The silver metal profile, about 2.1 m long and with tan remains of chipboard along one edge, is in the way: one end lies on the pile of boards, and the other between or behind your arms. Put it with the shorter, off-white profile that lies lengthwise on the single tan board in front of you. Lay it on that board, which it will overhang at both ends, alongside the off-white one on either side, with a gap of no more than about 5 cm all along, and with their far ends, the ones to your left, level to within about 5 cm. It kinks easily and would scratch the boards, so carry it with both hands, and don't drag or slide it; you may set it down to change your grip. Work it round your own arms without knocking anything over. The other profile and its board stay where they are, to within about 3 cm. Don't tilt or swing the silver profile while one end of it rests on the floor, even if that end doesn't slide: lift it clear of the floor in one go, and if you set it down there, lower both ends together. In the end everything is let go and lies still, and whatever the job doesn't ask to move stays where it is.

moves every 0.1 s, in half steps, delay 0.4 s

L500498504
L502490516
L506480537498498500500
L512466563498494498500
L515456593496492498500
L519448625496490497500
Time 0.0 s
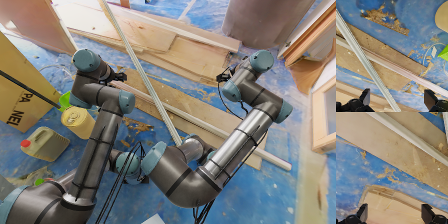C559 R583664395498588548400499498087 L435660391497587549400499496087

L522446654494488497500
L524450686494488497500
L526460714493486495500
L525474743493484495500
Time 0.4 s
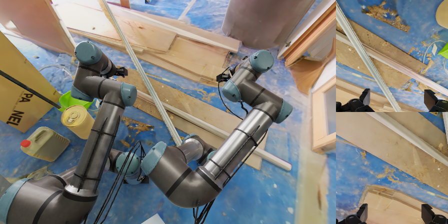C559 R583664395498588548400499498087 L436657398497587548400499495087

L522494765493482495500
L515504710494486497500
L513524724494486497500
L508548737494484497500
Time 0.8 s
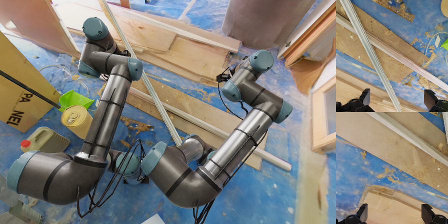C559 R583664395498588548400499498087 L439650419496589546401501490087

L503578765491482495500
L501570713493486495500
L497596726493484495500
L489624731493484495500
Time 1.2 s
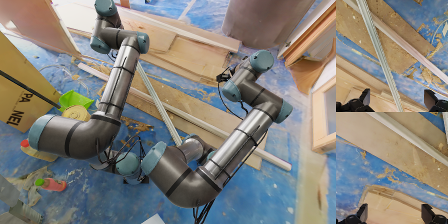C559 R583664395498588548400499498087 L441650444495590543401502484087

L490606683494488497500
L483634695494486497500
L476662700494484497500
L478636658496488497500
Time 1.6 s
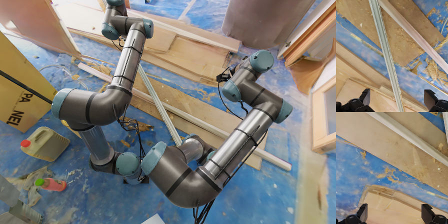C559 R583664395498588548400499498087 L442657472493591540403503477087

L473662664494486497500
L467686661494486497500
L461712664493484495500
L467674625494488497500
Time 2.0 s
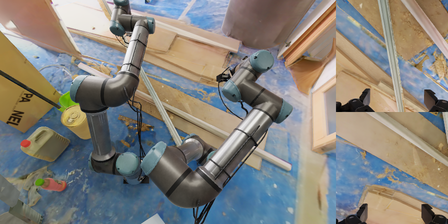C559 R583664395498588548400499498087 L440674499492593537404504471087

L463684615496488497500
L462686601496488497500
L461692593496488497500
L460690583496488497500
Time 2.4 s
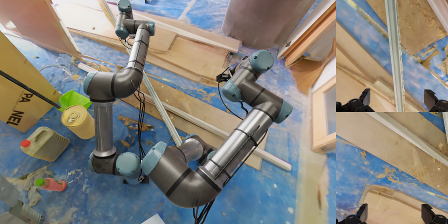C559 R583664395498588548400499498087 L437692517492594534406504466087

L464674567496490497500
L468646550496492497500
L476608535498494498500
L484570520
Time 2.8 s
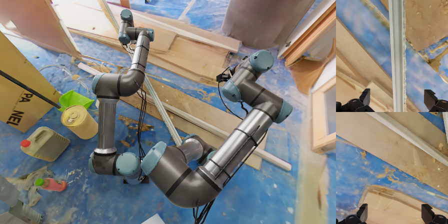C559 R583664395498588548400499498087 L432717532491594532408505461087

L491542511
L495522507
L497512504
L498508502
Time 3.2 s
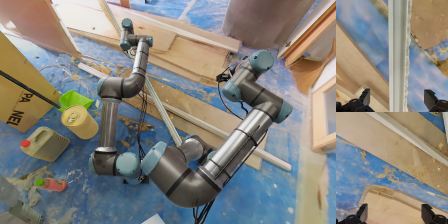C559 R583664395498588548400499498087 L429734539492595530410505458087

L498504500
L498504500
R494508501
R476532505496496500500
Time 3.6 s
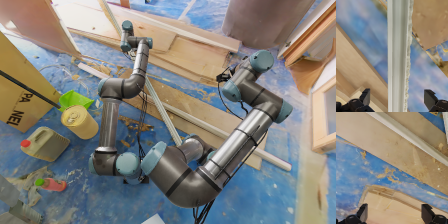C559 R583664395498588548400499498087 L428738540491595530410505457087

R449568508492490503500
R415610510488484503500
R376654507482478502500
R340694493478474501500
R368660490482478500500
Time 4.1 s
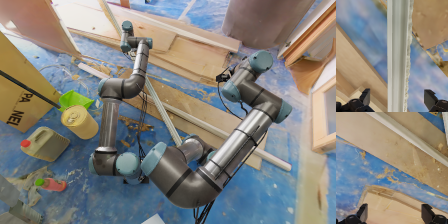C559 R582666395498588548400499497087 L428739540491595530410505457087

R345682470480476498500
R330700444479474494500
R361662448483478496500
R345684420483476492500
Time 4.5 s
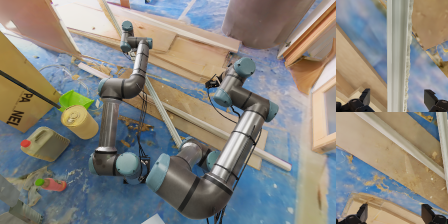C559 R569682396493591542401497489087 L428739540491595530410505457087

R342696388483472490500
R374656404487478491500
R374668376487476490500
R384668357488474487500
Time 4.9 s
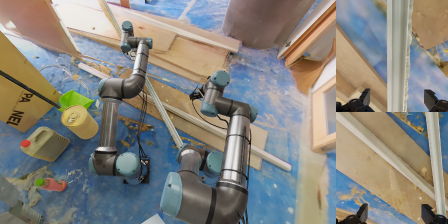C559 R550704392490594533402497479087 L428739540491595530410505457087

R394672339490474485500
R422632368492480487500
R440620372495482489500
R458598388497484490500
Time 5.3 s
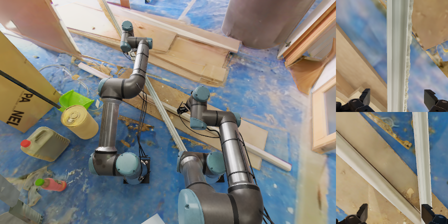C559 R535722382491596527404499471087 L428739540491595530410505457087

R471576409497486492500
R482552436499490494500
R489532461500494496500
R495516478
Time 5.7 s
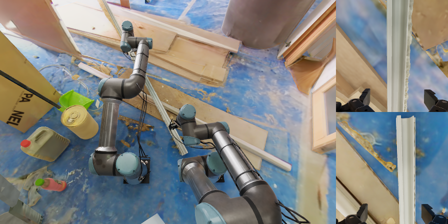C559 R523740365493597522408503461087 L428739540491595530410505457087

R497508490
R500504496
hold
hold
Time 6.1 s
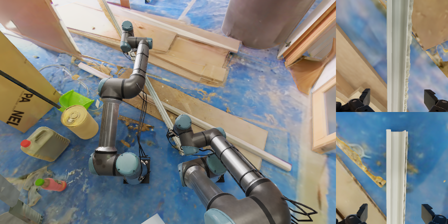C559 R519749354495598521410505456087 L428739540491595530410505457087

hold
hold
hold
R500508500500500500492 L500508500500500500493
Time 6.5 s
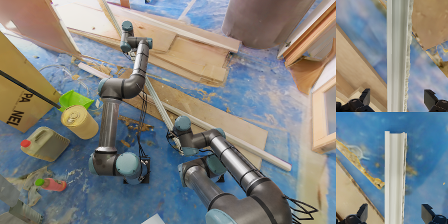C559 R519750353496598521410506456087 L428739540491595530410505457087

R500518500500500500492 L500516500500500500493
R500524500500500500492 L500524500500500500493
R500526500 L500528500
R500526500 L500528500
R500526500 L500526500
R500524500 L500524500
R500522500 L500522500
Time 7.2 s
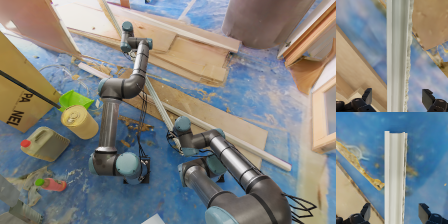C559 R519751353496598521410506456080 L428740540491595530410505457082

R500520500 L500520500
R500518500 L500520498
R500514500 L500518498
R500514500 L500516498
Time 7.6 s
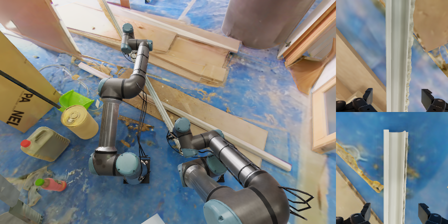C559 R519755353496598521410506456079 L428743540491595530410505457081

R500512500 L500512500
R500512500 L500512500
R500510500 L500512500
R500510500 L500512500
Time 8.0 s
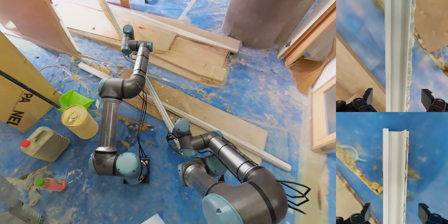C559 R519757353496598521410506456079 L428746540491595530410505457081

R500508500 L500512500
R500508500 L500512500
R500508500 L500514500
R500508500 L500516498
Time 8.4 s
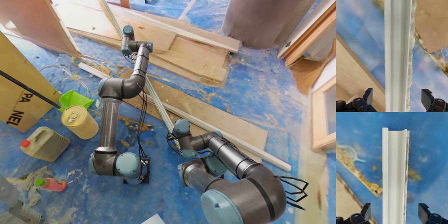C559 R519758353496598521410506456079 L428747540491595530410505457081

R500508500 L500518498
R500508500 L500518498
R500508500 L500516498
R500508500 L500516498
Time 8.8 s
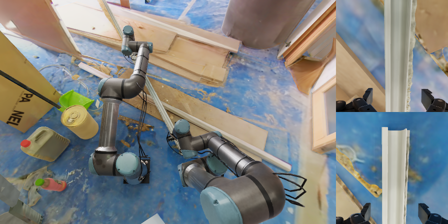C559 R519759353496598521410506456079 L428747540491595530410506457081

R500508500 L500516500
R500506500 L500514500
R500504500 L500512500
L500512498
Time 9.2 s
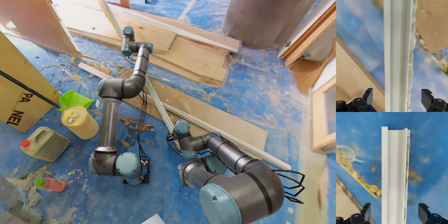C559 R519760353496598521410506456079 L428748540491595530410505457081

L500510498
L500508498
L500506498
hold
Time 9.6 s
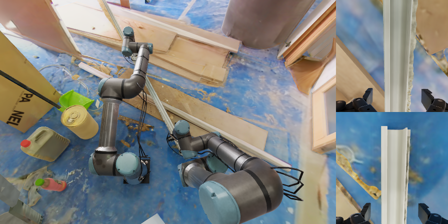C559 R519761353496598521410506456079 L428749540491595530410505457081

hold
hold
hold
hold
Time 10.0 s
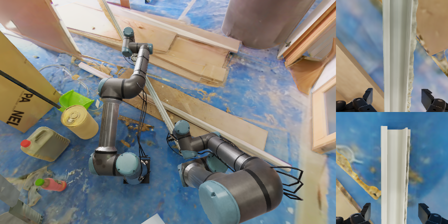C559 R519761353496598521410506456079 L428750540491595530410505457081

R500500500500500500460 L500498502500500500460
R500500500500500500460 L500498502500500500460
R500500500500500500460 L500498500500500500460
hold
R500500500500500500460 L500498500500500500460
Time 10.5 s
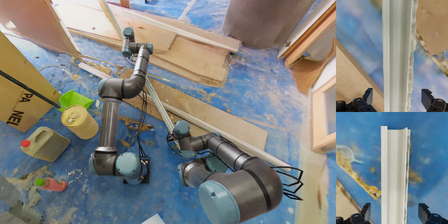C559 R519761353496598521410506456079 L428750540491595530410505457081

R500500500500500500460 L500500500500500500460
R500500500500500500461 L500500500500500500460
R500500500500500500461 L500500500500500500460
R500500500500500500461 L500498500500500500462
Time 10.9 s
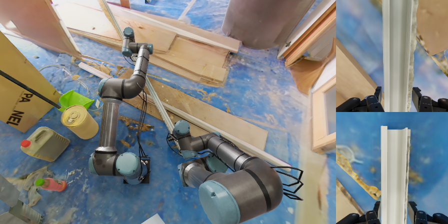C559 R519761353496598521410506456044 L428750540491595529410505457047

L500500500500500500462
L500500500500500500462
hold
hold
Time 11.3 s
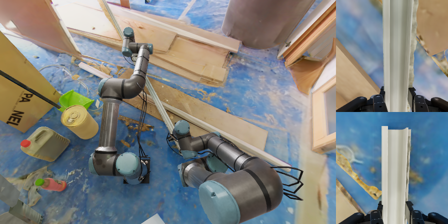C559 R519761353496598521410506456039 L428750540491595529410505457039

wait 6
R500490500 L500490500
R500480500 L500480500
R500464500 L500464500
R500452502 L500448502
R500444502 L500440502
R500440502 L500434502
R500454502 L500446502
R500468502 L500460502
R500480502 L500472502
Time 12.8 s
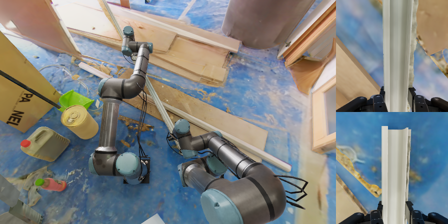C559 R519758353496598521410506456039 L428748540491595529410505457039

R500490502 L500482502
R500494502 L500488502
L500492502
L500496502
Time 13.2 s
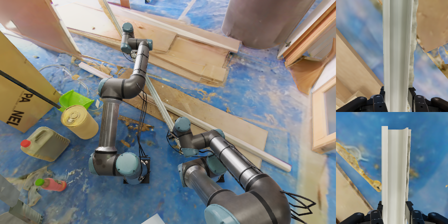C559 R519753353496598521410506456039 L428742540491595529410505457039

hold
hold
hold
hold
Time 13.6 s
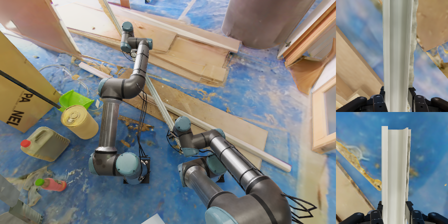C559 R519751353496598521410506456039 L428740540491595529410505457039

hold
hold
hold
hold
hold
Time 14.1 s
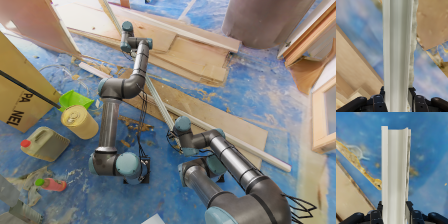C559 R519751353496598521410506456039 L428740540491595530410505457039

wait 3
R506496503498498500490 L487498493500496500490
R513492509498494500490 L477494491500494500490
R522488516500492500490 L466492486500490500490
R525484521500490500490 L458486485500488500490
R529484523500488500490 L456486483500488500490
R529482525500488500490 L453486481500488500490
R527484523500490500490 L458486483500490500490
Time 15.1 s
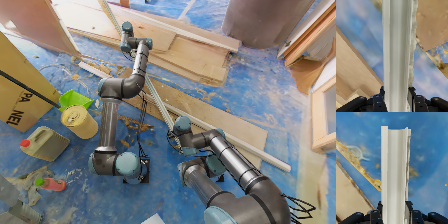C559 R520751353496598520411505455039 L427741539491595529410505456039

R529486525500490500490 L458488483500488500490
R531486526500488500490 L460490485500488498490
R534488530500488500490 L460492485500488498490
R536488532500488500490 L460494483500488500490
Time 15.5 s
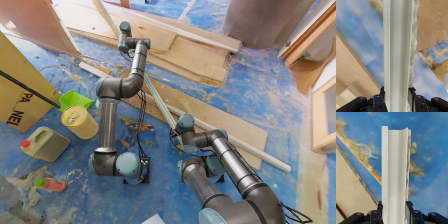C559 R523750356495598520413505451039 L422739537490595528413505452039

R538490534500488500490 L460494483500488500490
R538490534500488500490 L462494482500488500490
R534490530502490500490 L468494486500490500490
R534492528502490500490 L474496487500490500490
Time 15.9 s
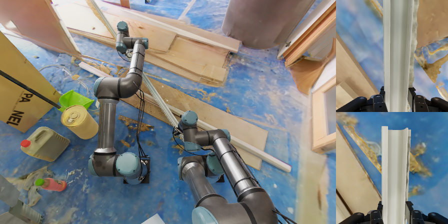C559 R527748358494598519415505447039 L418739535489596527415505447039

R536494528502492500490 L481496490500492500490
R538494530500492500490 L485496492500492500490
R540494531500492500490 L489496491500492500490
R542494531500492500490 L489496491500492502490
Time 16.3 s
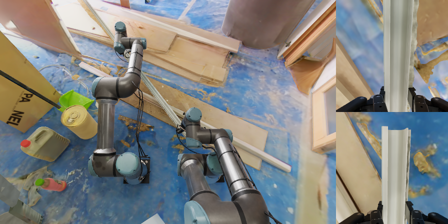C559 R531748362493598519418505443039 L413738533488596527418505443039

R542496531500492500490 L491496491500492502490
R542496531500492500490 L491496491500492502490
R542496531500492500490 L493496493500492502490
R544494527500492500490 L499496490500492500490
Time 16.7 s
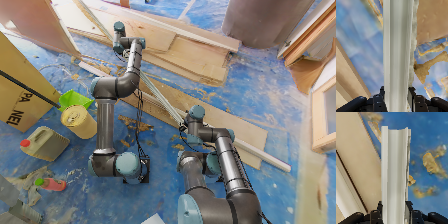C559 R535747365492598518420505440039 L412738532487596526420505441039

R547494523500494500490 L505496489498492500490
R549494518500494500490 L511496489498494500490
R550494516 L514496486498494500490
R550494514500494500490 L516496486498494500490
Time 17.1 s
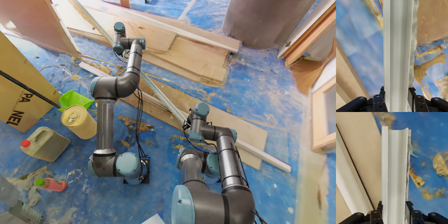C559 R540747368491598518422504437039 L411738531485596525422504438039

R550492514 L516496484500494502490
R550492514500494500490 L516496484500494502490
R550492514 L516496486
R552492510500494500490 L520496483500494502490
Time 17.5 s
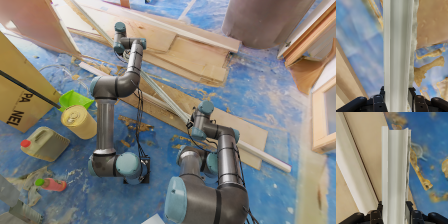C559 R546747370490598517424504435039 L412738530485596524423504436039

R551492506 L524496483
R551490502 L526496481
R552490500500496500490 L528496481498496500490
R552490498 L530496478
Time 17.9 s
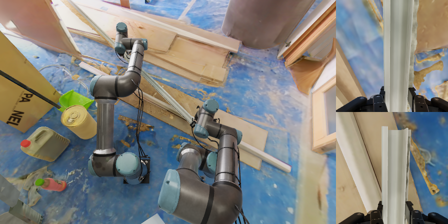C559 R551746372490598516425503434039 L414738528483596524425503434039

R552490498 L530496478
R552490498500496500490 L530494478500496500490
R552490498 L530494478
R552490496 L532494478
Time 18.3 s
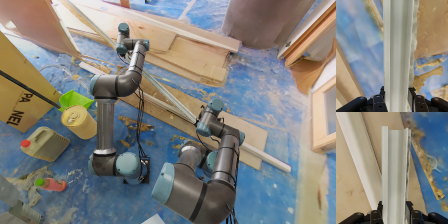C559 R557746372489598516426503432039 L417738526483596523426503433039

R552490494500496500490 L532494478500496500490
R549492492 L533496476
R549492492 L533496476
R549492490 L535496476
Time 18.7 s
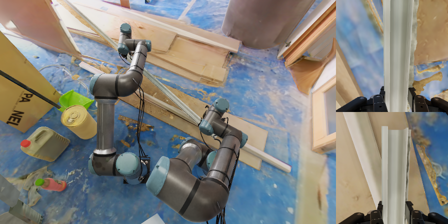C559 R563745371489598516427503431039 L421737523482596522427502432039

R551492490498498500490 L535496476498498500490
R551492490 L535496476
R551490490 L535496476498498500490
R551492488500498500490 L537496475
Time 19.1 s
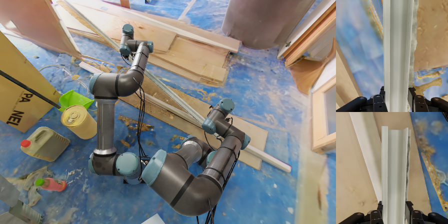C559 R569744370488598515428502430039 L424737520482596522428502431039

R551492486 L537496475
R551494486 L537496473500498500490
R548494484500498500490 L537496473
R548494484 L537498473
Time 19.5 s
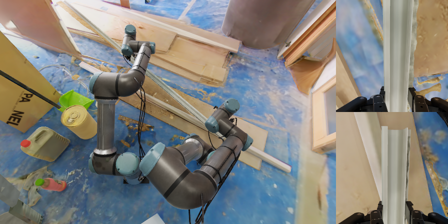C559 R575743369488598514429501430039 L429737517482596521429502430039

R548494484 L537498473500498502490
R550494484500498498490 L539498473
R550494484 L539498473
R539494487 L530498480
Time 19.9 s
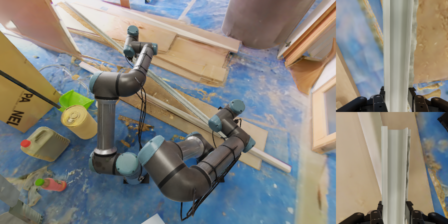C559 R580743367488598514429501429039 L432736515482596520429502430039

R539496487 L530500478500498500490
R539496487500498500490 L530500478
R543496485 L533500476
R546498482 L537500473
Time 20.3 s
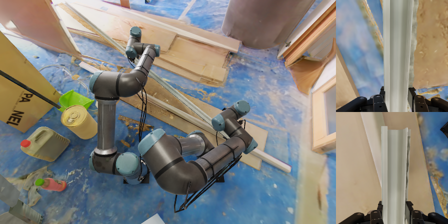C559 R586743365488598514430501429039 L437736511481596520430501429039

R546498482 L539500473498498500490
R548498480498498500490 L539498473
R548498480 L539498473
R548498480 L539500471
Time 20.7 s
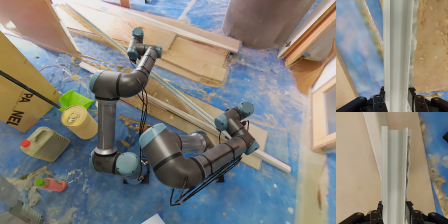C559 R590742363488598514430501428039 L441736508481596520430501428039

R548498480 L539500471
R548498480 L541500471
R548498480 L541500473500498500490
R548498480500498500490 L541500473
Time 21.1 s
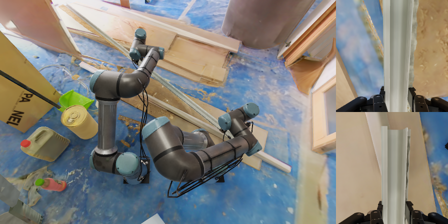C559 R596742361487598513431501428039 L445736505481596520431501428039

R548498480 L541500471
R548498480 L541500471
R548498478 L541500471
R548500478 L541500471
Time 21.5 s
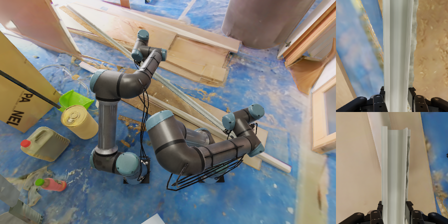C559 R601742359487598513431500427039 L450736502480596519431500428039

R538500483 L532500478
R538500483 L532500478500498500490
R538500483500498500490 L534502478
R542500483 L535502476
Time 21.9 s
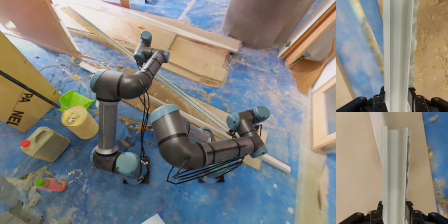C559 R606742357487598513432500427039 L454736499480596519432500427039

R544500481 L537502473
R546500480 L539502473
R548500478 L541502473498498502490
R548500478498498500490 L541502473
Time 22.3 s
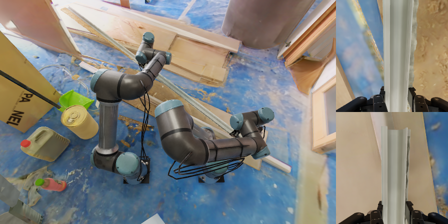C559 R611743354486598513432500427039 L458736496480596519432500427039

R548500478 L541502471
R538498483 L531502476
R538498483 L531502476
R538500483 L531500476
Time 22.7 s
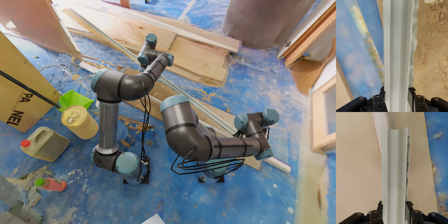C559 R616743352486598513432500426039 L463737493480596519432500426039

R542500481 L535502474
R544500481 L537502473
R546500478500498500490 L539502471
R548500478 L541502471
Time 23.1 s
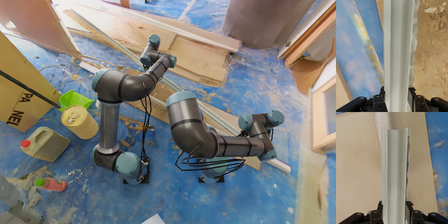C559 R621743350486598512433499426039 L467737490479596518433499426039

R548500478 L541502471
R548500478 L541502471500498500490
R548502478 L541502471
R548502478 L541502471
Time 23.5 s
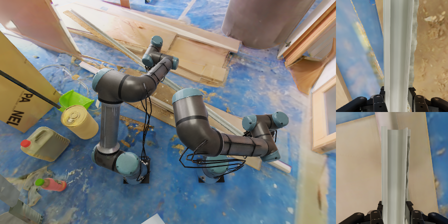C559 R625743348486598512433499426039 L471737487479596518433499426039

R548502478500498500490 L541502471
R548502478 L541502471
R548502478 L541502471
R548502478 L541502471498498500490
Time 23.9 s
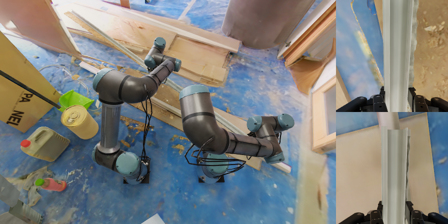C559 R631743345485598512433499425039 L476737484478596518433499425039

R548502478498498500490 L541502471
R548502478 L541502471
R538500481 L531502476
R538500481 L531502476
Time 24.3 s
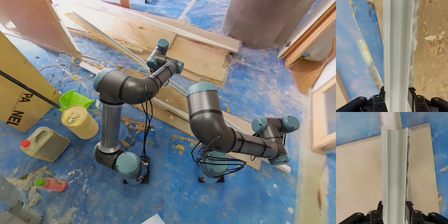C559 R636744343485598512434499425039 L480737480478596518434499425039

R538500481 L531502476
R542502481 L535504474
R544502479 L537504471
R546502478500498500490 L539504471
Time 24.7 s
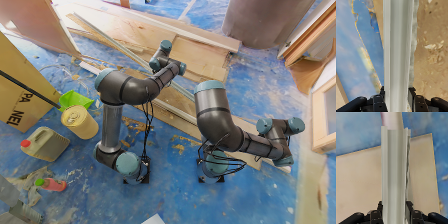C559 R641744340485598511434498425039 L485738477478596517434498425039

R548502478 L541504471500498502490
R548502478 L541504471
R548502478 L541504471
R548502478 L539504469
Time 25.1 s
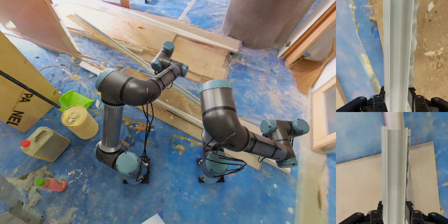C559 R645744338485598511435498424039 L488738475478596517435498424039

R548502478498498500490 L539504469
R548502476 L539504469
R548502476 L541506469498498500490
R548502476 L541504469
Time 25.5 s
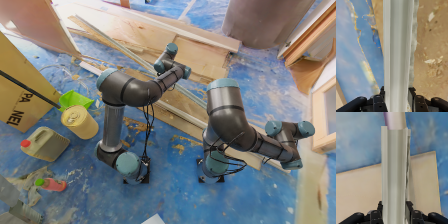C559 R651745336484598511435498424039 L493738471477596517435498424039

R548502476 L541504469
R548502476500498500490 L541504469
R548504478 L541506469
R548504478 L541506469
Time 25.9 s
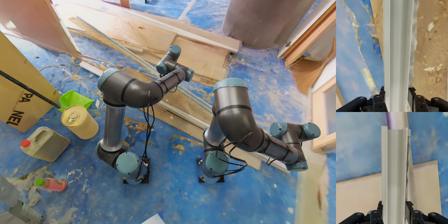C559 R656745333484598510435497424039 L497739468477596517435498424039

R548504478 L541506469
R548504478498498500490 L541506469
R548502476 L541506469498498500490
R548502476 L541506469
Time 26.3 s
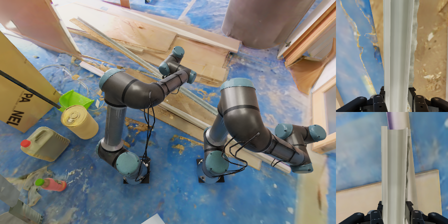C559 R662746330484598510436497423039 L503739464477596516436497423039

R548502476 L541504469
R548504476 L541504469
R548504476500498500490 L539504469
R536502482 L529504476
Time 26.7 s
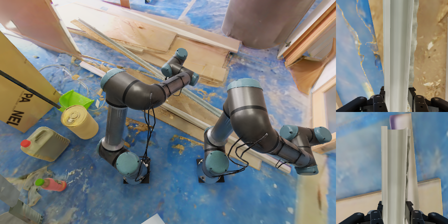C559 R668746328483598510436497423039 L507740461477596516436497423039

R536502482 L529504476
R536502482 L531504476
R540504481 L533504474498498502490
R544504479498498500490 L537506471
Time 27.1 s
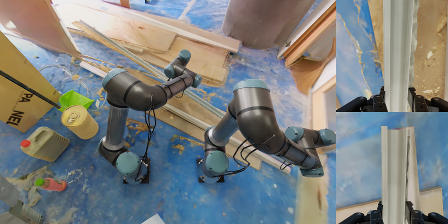C559 R673747325483598509437497423039 L512740457476596515437497422039

R546504478 L539506469
R548504478 L539506469
R548504478 L539506469
R548504476 L539506469
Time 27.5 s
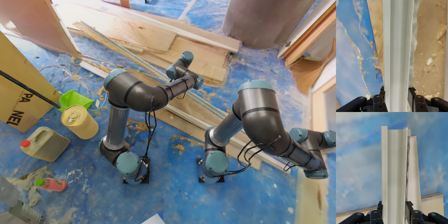C559 R677747323483598509437497422039 L516741455476596515437497422039

R536502482 L529504476
R536502482500498500490 L529504476
R536504482 L531504476
R540504479 L533506474
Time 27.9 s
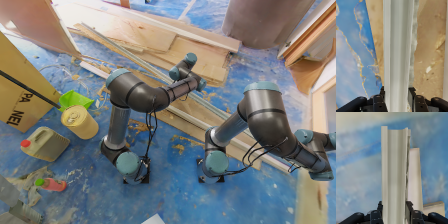C559 R683748321483598509438496422039 L520741451476596515438496422039

R544504479 L537506471498498500490
R546504476 L539506469
R548504476498498500490 L539506469
R548504476 L539506469
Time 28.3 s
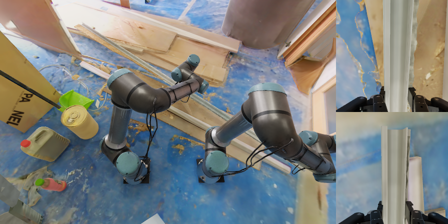C559 R687748319483598509438496422039 L524742448476596515438496422039

R548504476 L541506469
R536504482 L531506476
R536504482 L531508476
R536504482 L531508476
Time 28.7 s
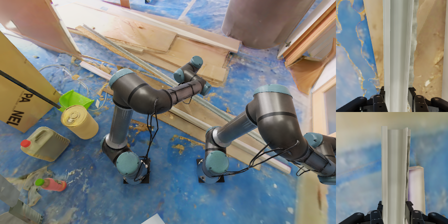C559 R691749317483598509438496421039 L528742446475596514438496421039

R540504479498498500490 L533510474
R542506477 L537510471498498500490
R544506477 L539512471
R546506476 L539514469
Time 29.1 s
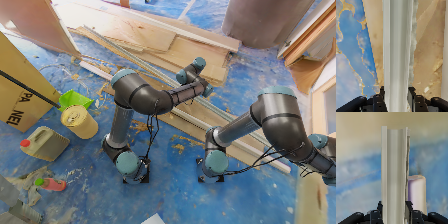C559 R697749314483598508439495421039 L532742442475596514439496421039

R546506476 L541512471
R548506476 L541512471
R546506476 L541512471
R546506476500498500490 L541514471498498502490
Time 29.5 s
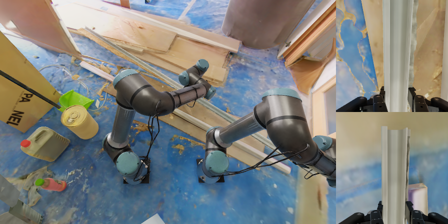C559 R701750312482598507439495421039 L537743439475596514439496421039

R546506476 L541514471
R548506476 L541514471
R548506476 L541516471
R548506476498498500490 L541516471
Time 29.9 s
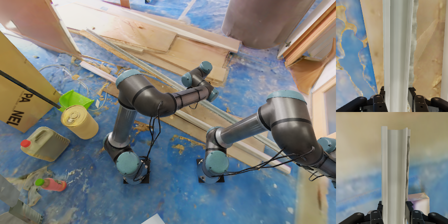C559 R706751310482598507439495421039 L541744436475596513439496421039

R546506476 L541516471498500500490
R545506474 L541516471
R545506474 L541514469498498500490
R545506474 L541516469
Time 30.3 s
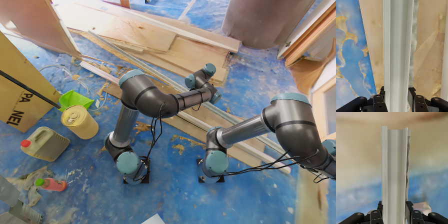C559 R711752307482598507440495420039 L545745433475596513440495420039

R546506476498498500490 L539516469
R548506476 L539516469
R546506476 L539516469498498500490
R546506476498498498490 L539516469
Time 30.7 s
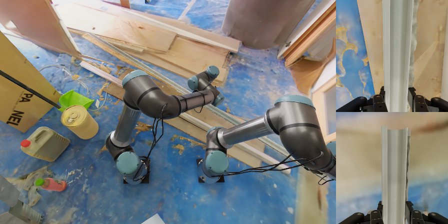C559 R717752305482598507440494420039 L550747429475596512440495420039

R546508476 L539516469
R546508476 L539516469498498498490
R548508476498498500490 L538518467
R548508478 L536518465
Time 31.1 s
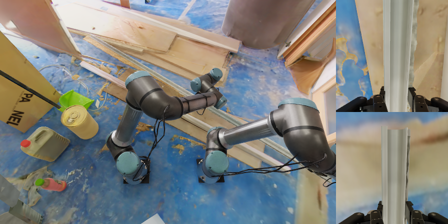C559 R723753302482598506441494420039 L555748425475596512441494420039

R548506478498496500490 L536518465498498500490
R548506478 L536518465
R546506478 L534518464498498500490
R546508478 L534518464
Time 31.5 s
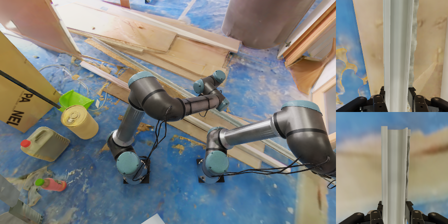C559 R727754300482598505441494419039 L559750422475596511441494419039

R546508478498496498490 L534518464498496500490
R546508480 L532518464
R536506484 L525514473
R533506486 L521514471
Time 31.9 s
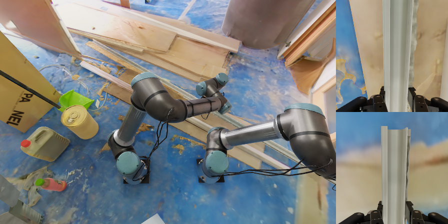C559 R734755297482598504442493419039 L564752418475596510442494419039

R531504488500496500490 L517512472498496500490
R529504490 L515512470
R529504490 L513514470
R527504493498496500490 L511514471
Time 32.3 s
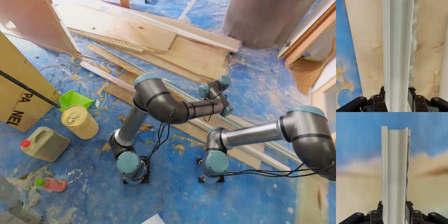C559 R739756295483598504443493418039 L568753414475596510443493418039

R525504493 L511512473498496500490
R523504493 L509512475
R522504495498496500490 L509510477
R520504496 L508510479
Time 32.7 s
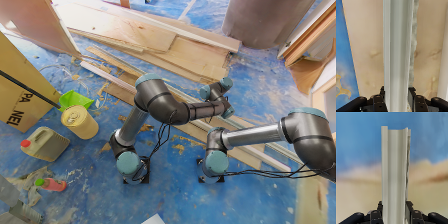C559 R742756294483598504444493417039 L570754411475596509444493417039

R518504496 L508510481
R516502496 L506508483
R514502496 L506508485498498500490
R514502496 L505506487
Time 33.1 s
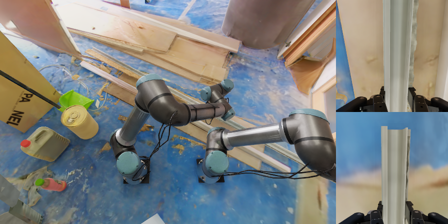C559 R744757294483598503445493417039 L571755408475596508445493417039

R512502497500498500490 L505506487
R512502497 L505506487
R510502497 L503506488
R510502497 L503506490
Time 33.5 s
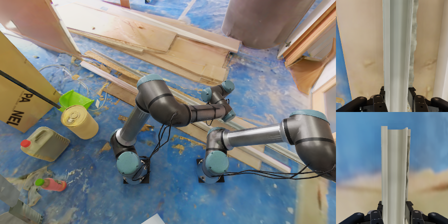C559 R747757293482598502446492416039 L572756406475596508446493416039

R510502497 L503508490
R510500497500498498490 L503506490
R510500497 L503506490500498500490
R508500497 L503508490
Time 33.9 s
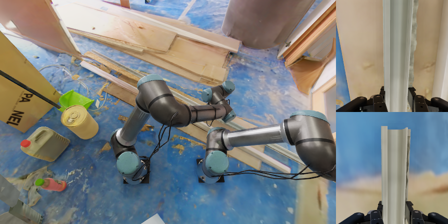C559 R748757293482598502446492416039 L572756405475597507446493416039

R510500497 L503506490
R510502497 L503506490
R510502497 L503506492
R508502497500498500490 L503504492
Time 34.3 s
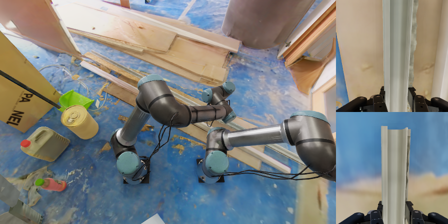C559 R749758293482598502447492416039 L573756404475597507447493416039

R506502497 L501504494
R506500497 L502502496
R504500498
hold
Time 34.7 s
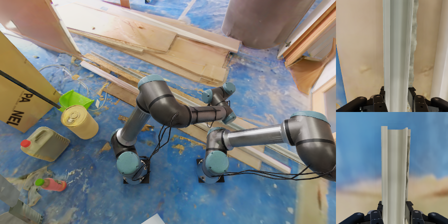C559 R749758293483598502447493415039 L573757403475597507447493415039

hold
hold
hold
hold
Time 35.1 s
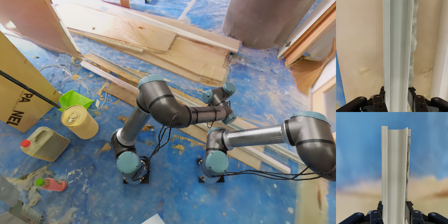C559 R750758293483598502448493415039 L573757402475597507447493415039

hold
R498506500 L496506498
R498510500 L494512497
R496514500 L491514495500498500490
R496518502 L489516493
R496518502 L489516493
R496516502500498500490 L489516493
R496516502 L491514495
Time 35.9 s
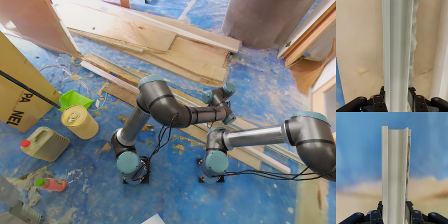C559 R750758292483598502448493415039 L573758402475597507447493415039

R498512502 L493510495
R498510502 L494508497
R498510502 L494508497
R498508502 L494506497500498500490
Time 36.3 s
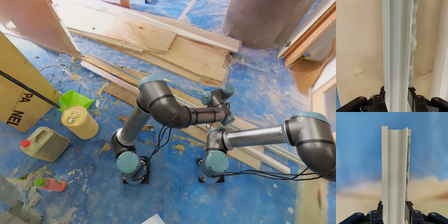C559 R750760292483598502448493415039 L572760401475597507448492415039

R498508502 L494506497
R498508502 L494506497
R498506502 L494504497
R496506502 L493504495
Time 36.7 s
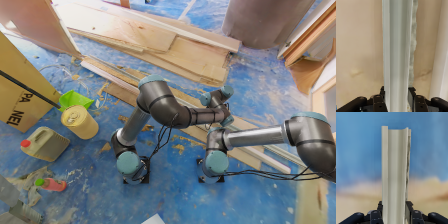C559 R749761293482598502449492414039 L571761400475597507448492415039

R496504500 L491502495
R496504500 L491502495
L494500497
R498500500500498500490 L494500497500498500490
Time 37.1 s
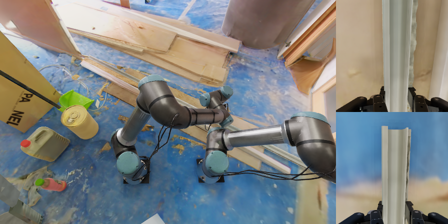C559 R749762293482598502449492414039 L571762400475597507448492415039

L494500497
R498498502 L494500497
L494498497
R498498502 L494498497
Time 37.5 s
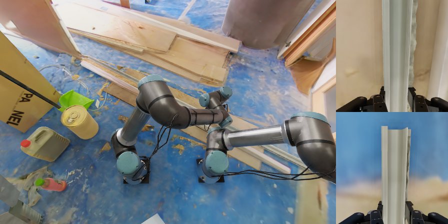C559 R749763293482598502449492414039 L570762399475597506448492415039

L494498497
R498496500 L496498498
R500496500
R500496500
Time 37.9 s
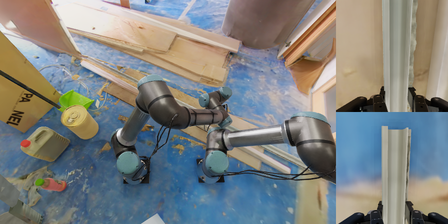C559 R748763293482598502450492414039 L569762399475597506449492415039

R500496500
R500496500
R500496500
R500496500
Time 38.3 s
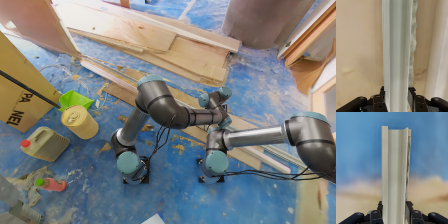C559 R748763293482598502450492414039 L569762398475597506449492414039

R500496500
R498496498
R498498496
R495498495 L500500502
R495500493
R495500493500502500490
R495500493 L500500504
R495500493
R495502493
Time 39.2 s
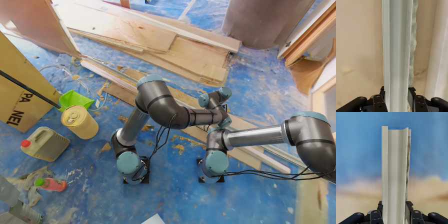C559 R748763293482598502450492414039 L569762398475597506449492414039

R495502493 L500502502500502500490
R495502493 L500502502
R495502493500502500490
R497500492
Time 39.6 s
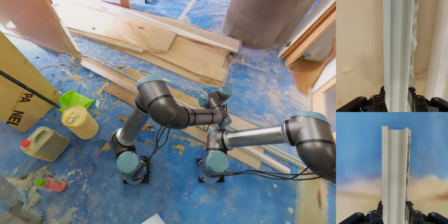C559 R747763292482598502449492414039 L568762399475597506449492414039

R497500492
R497500492 L500500500
R497500492 L500500502500502500490
R495500493
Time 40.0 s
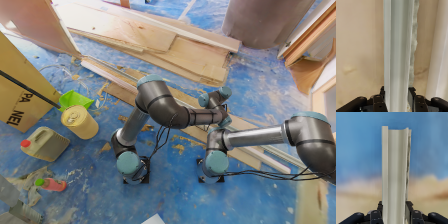C559 R747763291482598502449492414039 L569762399475597506449492414039

R495500493500502500490
R495500493
R495502493
R495502493 L500500502500502500490
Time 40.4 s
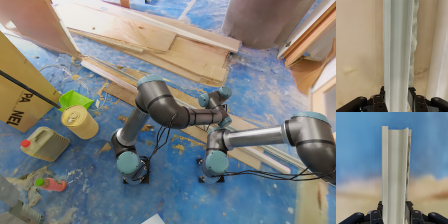C559 R746763290482598502449492415039 L569762399475597507448492415039

R497502494
R498502496 L502502500
R500504498 L502504500
R500506498 L500506500
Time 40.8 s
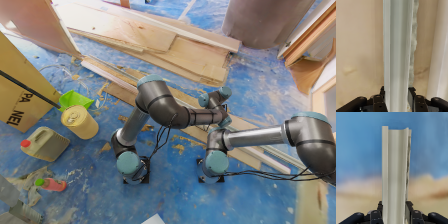C559 R746763290483598502448492415039 L569762399475597507447492415039

R500508498 L500506500
R500508498 L500506500
R500510500 L500508500
R500512500 L500508498
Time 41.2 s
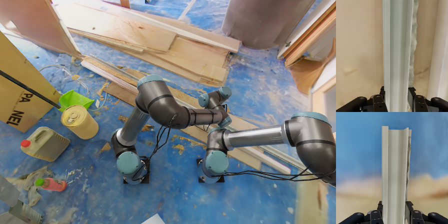C559 R745763289483598502448492415039 L569763399475597507447492416039

R500512500 L498508498
R500512500 L498508498
R500512500 L498508498
R500512500 L498508498
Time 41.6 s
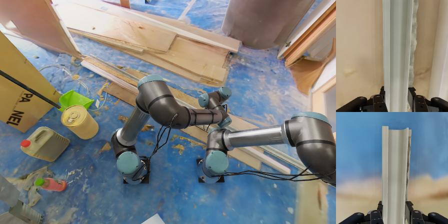C559 R745763289483599502448493415039 L569763400475597507447492416039

R500512500 L498508498
R500512500 L498508498
R500512500 L498510498
R500514500 L498510498
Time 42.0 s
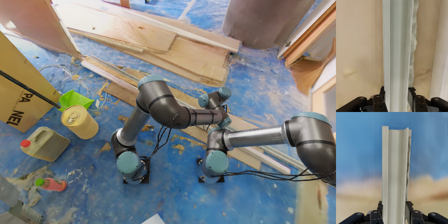C559 R745764289483598502448492415039 L569764400475597507447493416039

R500500500 L500500500
hold
R498498500 L500498498
R496498500 L500496498
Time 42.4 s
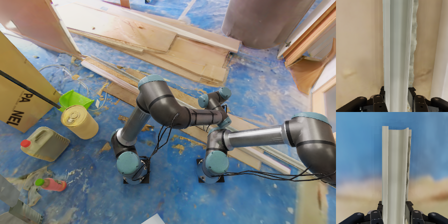C559 R745764289483599502448493415039 L569764400476597507447493416039

R496496502 L500498498
R498496502
R498496502
hold
hold
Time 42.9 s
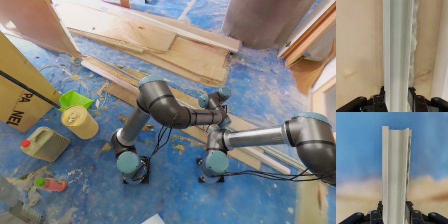C559 R745764289483598502448492415039 L569764400475597507447493416039

R498500502500500500514 L502500496500500498515
R498500502500500500514 L502500498500500498515
R498500502500500500514 L502500498500500498515
R498500502500500500514 L502500498500500498515
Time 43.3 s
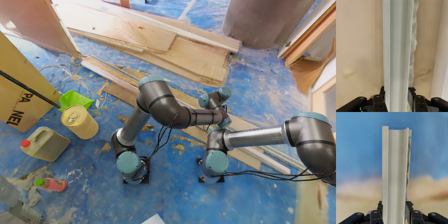C559 R745764289483599502448492415039 L569764400475597507447492416039

R498500502500500500511 L500500498500500500514
R500502502
hold
hold
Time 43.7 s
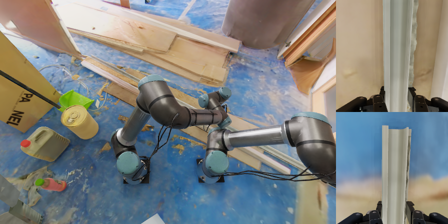C559 R745764289483598502448492415047 L569764400475597507447493416046

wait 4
R500474498 L500464500
R500448498 L500428500
R488450497500500500505 L490428499500500498505
R475454497502500500505 L480442498500500496505
R465470496502500500505 L468464498499500494505
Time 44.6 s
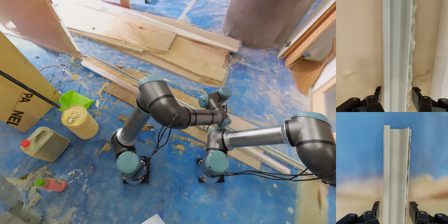C559 R745764289483599502448492415053 L569764399475597507447492416054

R455484495502500500505 L459482497499500494505
R451490496 L455492495497500492500
R451494496 L455496495497500492500
R451496496502500500500 L453498496497498492500
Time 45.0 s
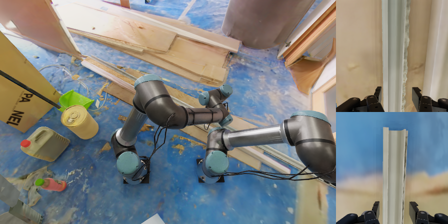C559 R744759289483598502448492415055 L568757399476597507447493416055

R451496496 L453500496497498492500
R461496497 L464500498
R461496497504500500500 L464500498
R459496497 L464500498499500494500
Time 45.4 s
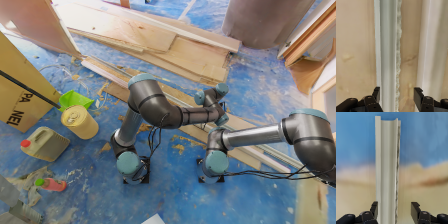C559 R739758289483598503448493415058 L563755398478597506447494416059

R455496497 L460500499499500494500
R453498497 L458500499499500492500
R451498498 L456500499499500492500
R451498498502500500500 L453500497499500492500
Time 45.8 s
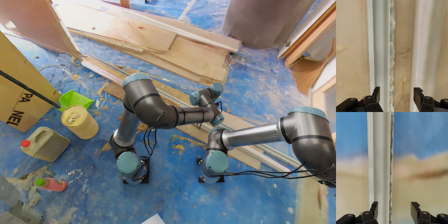C559 R733758289483598503448494415058 L558755398481598505447494415059

R449498498 L453500497497500492500
R449496498504500500500 L453502497497500492500
R460496499 L462502499497500494500
R460496501 L462502501499500494500
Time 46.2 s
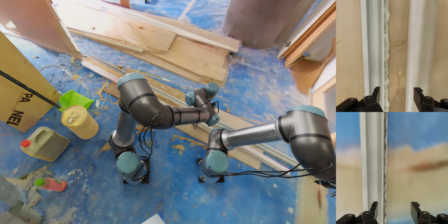C559 R728758288483598504448495415058 L553755398483598505447495415059

R460496503 L462500503499500494500
R456498503502500500500 L458500505499498492500
R452498504 L456500505497498492500
R450498504504500500500 L454500505497498492500
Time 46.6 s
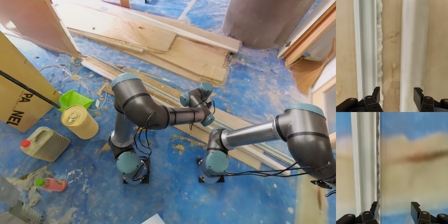C559 R722758288483598506448496415058 L547755397486599504447496415059

R450498506 L452500506497500492500
R450498506 L452500506497500492500
R450498506 L452500506499500492500
R460498505502498500500 L462500504499500492500
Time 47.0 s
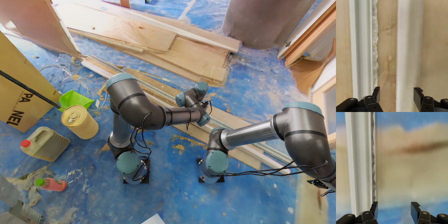C559 R717758289483598506448496415058 L543755398489599503447497415059

R461498507 L463504508499500492500
R461500509504500500500 L463506510499500492500
R457502513 L461508513497500492500
R456504515 L459510515497498492500
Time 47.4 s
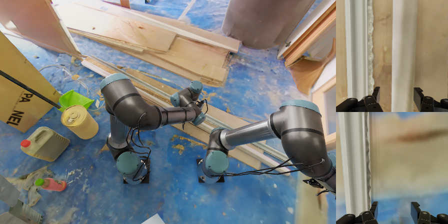C559 R711758290483598508448497415058 L537755398492600502447498415059

R454504516504500500500 L458510517497498492500
R454504516 L458510517497498492500
R454504516 L458510517499500492500
R454506516 L458510517499500492500
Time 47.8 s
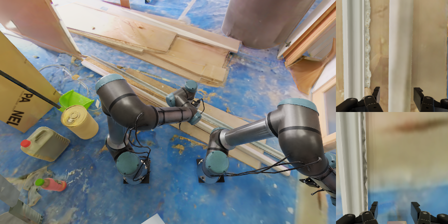C559 R707758291483598509448498415058 L532756399495600502447499415059

R465504512 L467508514499500492500
R467506512502500500500 L471510513
R469506514 L473512513
R471506513 L474512515
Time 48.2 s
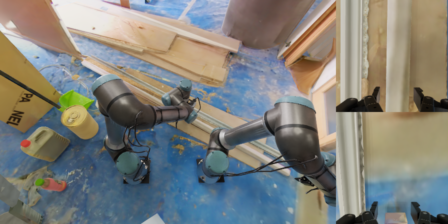C559 R701759293483598510448499415058 L527757401498600501448499415059

R471506513 L474514515
R473506513 L475516513
R475506513 L477514513
R477506513 L479514513
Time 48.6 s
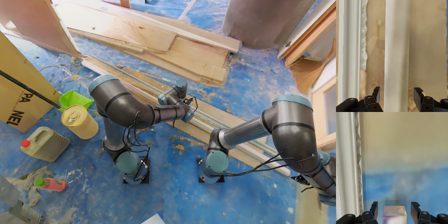C559 R697760295483598510448500415058 L523758403500600500448500415059

R479506513 L481512510
R481506510 L483512510
R483504510 L485510508
R485504510 L487510508
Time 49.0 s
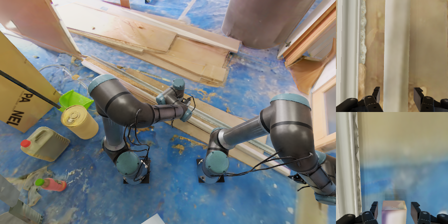C559 R694760296483598511448500415058 L521759404501600500448501415059

R487502508 L487510508
R487502508 L489508507
R489502507 L489508507
R489502505 L491508505
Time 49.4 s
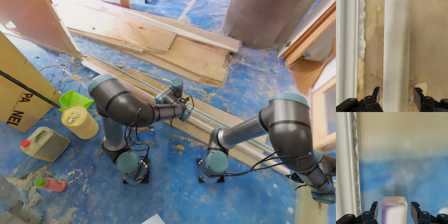C559 R691761297483598511448500415058 L518760405501600500448501415059

R491502505 L493508505
R491502505 L493508505
R493500505 L493506505
R493500505 L493506505
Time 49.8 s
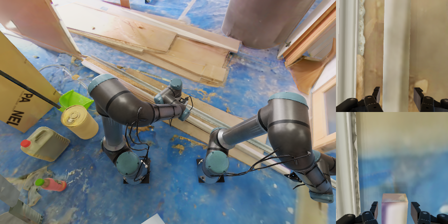C559 R690762298483598511448500415058 L517761406501600500448501415059

R493500505 L493506505
R493500505 L493506505
R493500505 L492506503
R493500505 L492506503
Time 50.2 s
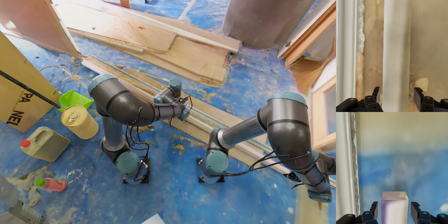C559 R689762299483598511448500415058 L516762407501600500448501415059

R493500505 L492506503
R492502503 L495506505
R494500503 L494506503
R496500502 L496504502
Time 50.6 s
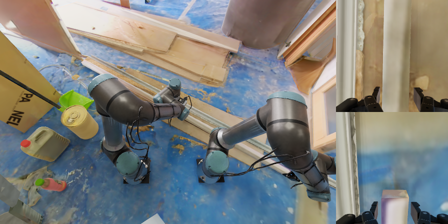C559 R688763299483598511448500415058 L515762407501600500448501415059

L498504502
hold
hold
hold
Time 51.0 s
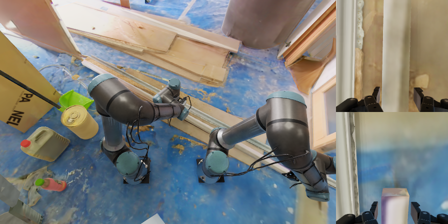C559 R687763300483598511448500415058 L515763407501600500448501415059

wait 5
R502500504500500500492 L500498500500500500492
R505500507500498500492 L500498500500500500492
R505500511500498500492 L500498500500500500492
R507500511
R507502511
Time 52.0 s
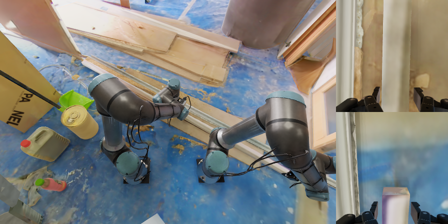C559 R687763300483598511448500415058 L514763408501600500448500415059

R507502511
R507502511
R507502511
R505502509 L500500500500498500500
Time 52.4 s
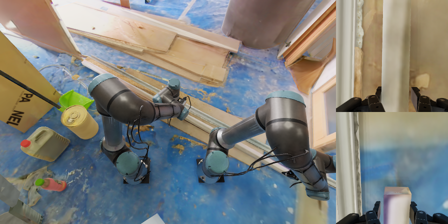C559 R688763301483598511448500414049 L514763408501600500448500415051

R505502509
R505500507
R505500507
R505500507
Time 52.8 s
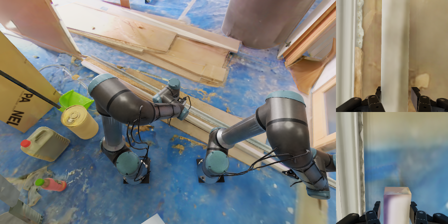C559 R688763302483598511449500414050 L514763408501600500448500415051

R505502507
R505502507
R503502508
R503502508 L500502498500500500495
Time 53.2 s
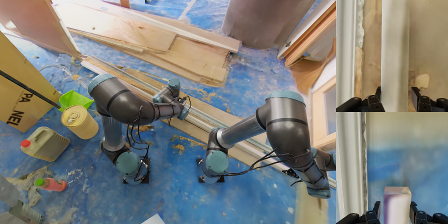C559 R689763303483598511449500414050 L515763408501600500449501414051

R505502507 L500502498500500500495
R505502507
R505500505
R502500504
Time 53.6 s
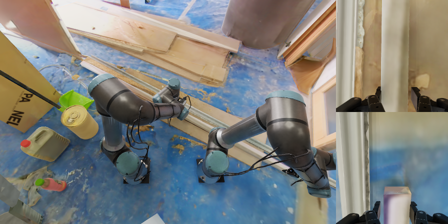C559 R689763304483598511449500414050 L515763408501600500449501414051

hold
hold
hold
R500500498 L500498500500500500512
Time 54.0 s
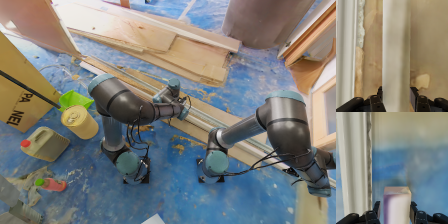C559 R690763305483598511449500414050 L515763408501600500449501414046

R497500494 L500498502500500500512
R497492494 L500490502500500500512
R497486494 L500484502500500500512
R498462496 L502458504
R500438496 L502436504
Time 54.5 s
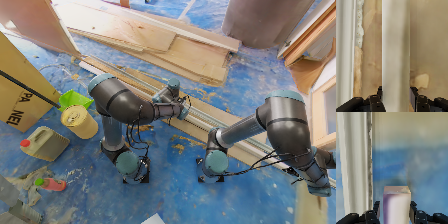C559 R690763305483598511449500414050 L514763407501600500449501414046

R500402498 L502400504
R500370498 L500368504
R500356498 L500354504
R500348498 L500346502
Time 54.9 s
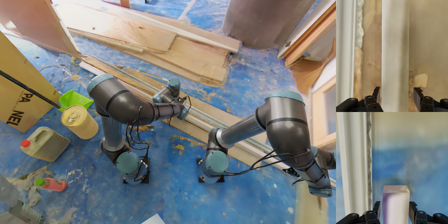C559 R690761305482598511449500414050 L514761407500600500449500414058

R500384498 L500382502
R500420498 L500418502
R500454498 L500452502
R500476498 L500474502
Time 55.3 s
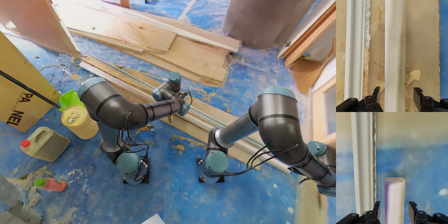C559 R690750305482598511449500414050 L514750407500600500449500414058

R500490498 L500486502
L500492502
R500506498 L500496502
R500508498
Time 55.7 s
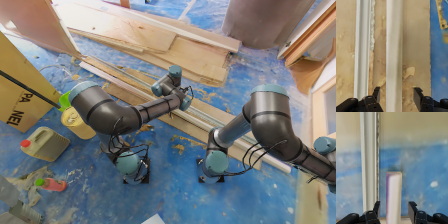C559 R690736305482598511449500414050 L514737407500600500449500414058

R500510500
R500508500
R500508500
R500504500
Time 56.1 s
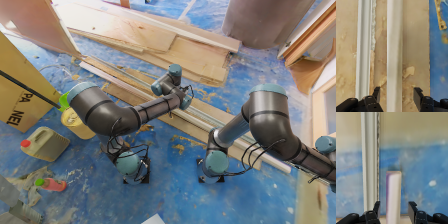C559 R690734305483598511449500414050 L514735408501600500449501414058

R500502500 L500504500
L500504498
L500504498
hold
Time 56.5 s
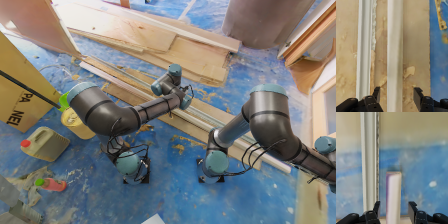C559 R690735304483598511449500414050 L514735408501600500449501414058

hold
hold
hold
hold
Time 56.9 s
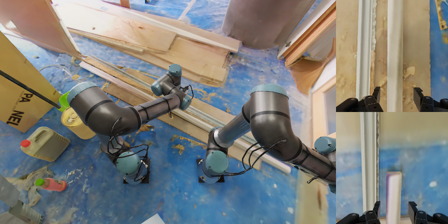C559 R690736304483598511449500414050 L514735408501600500449501414058

hold
hold
hold
hold
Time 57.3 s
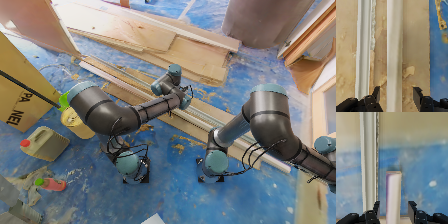C559 R690735305483598511449500414050 L514736408501600500449501414058

hold
hold
hold
hold
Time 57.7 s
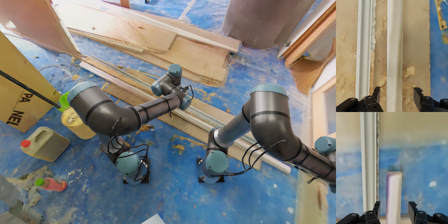C559 R690735304483598511449500414050 L515736408501600500449501414058

hold
hold
hold
hold
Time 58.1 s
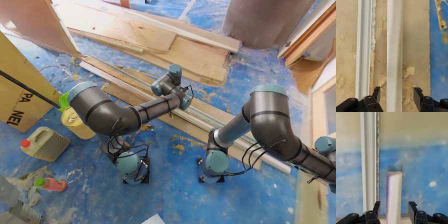C559 R690735304483598511449500414050 L514736408501600500449500414058

done
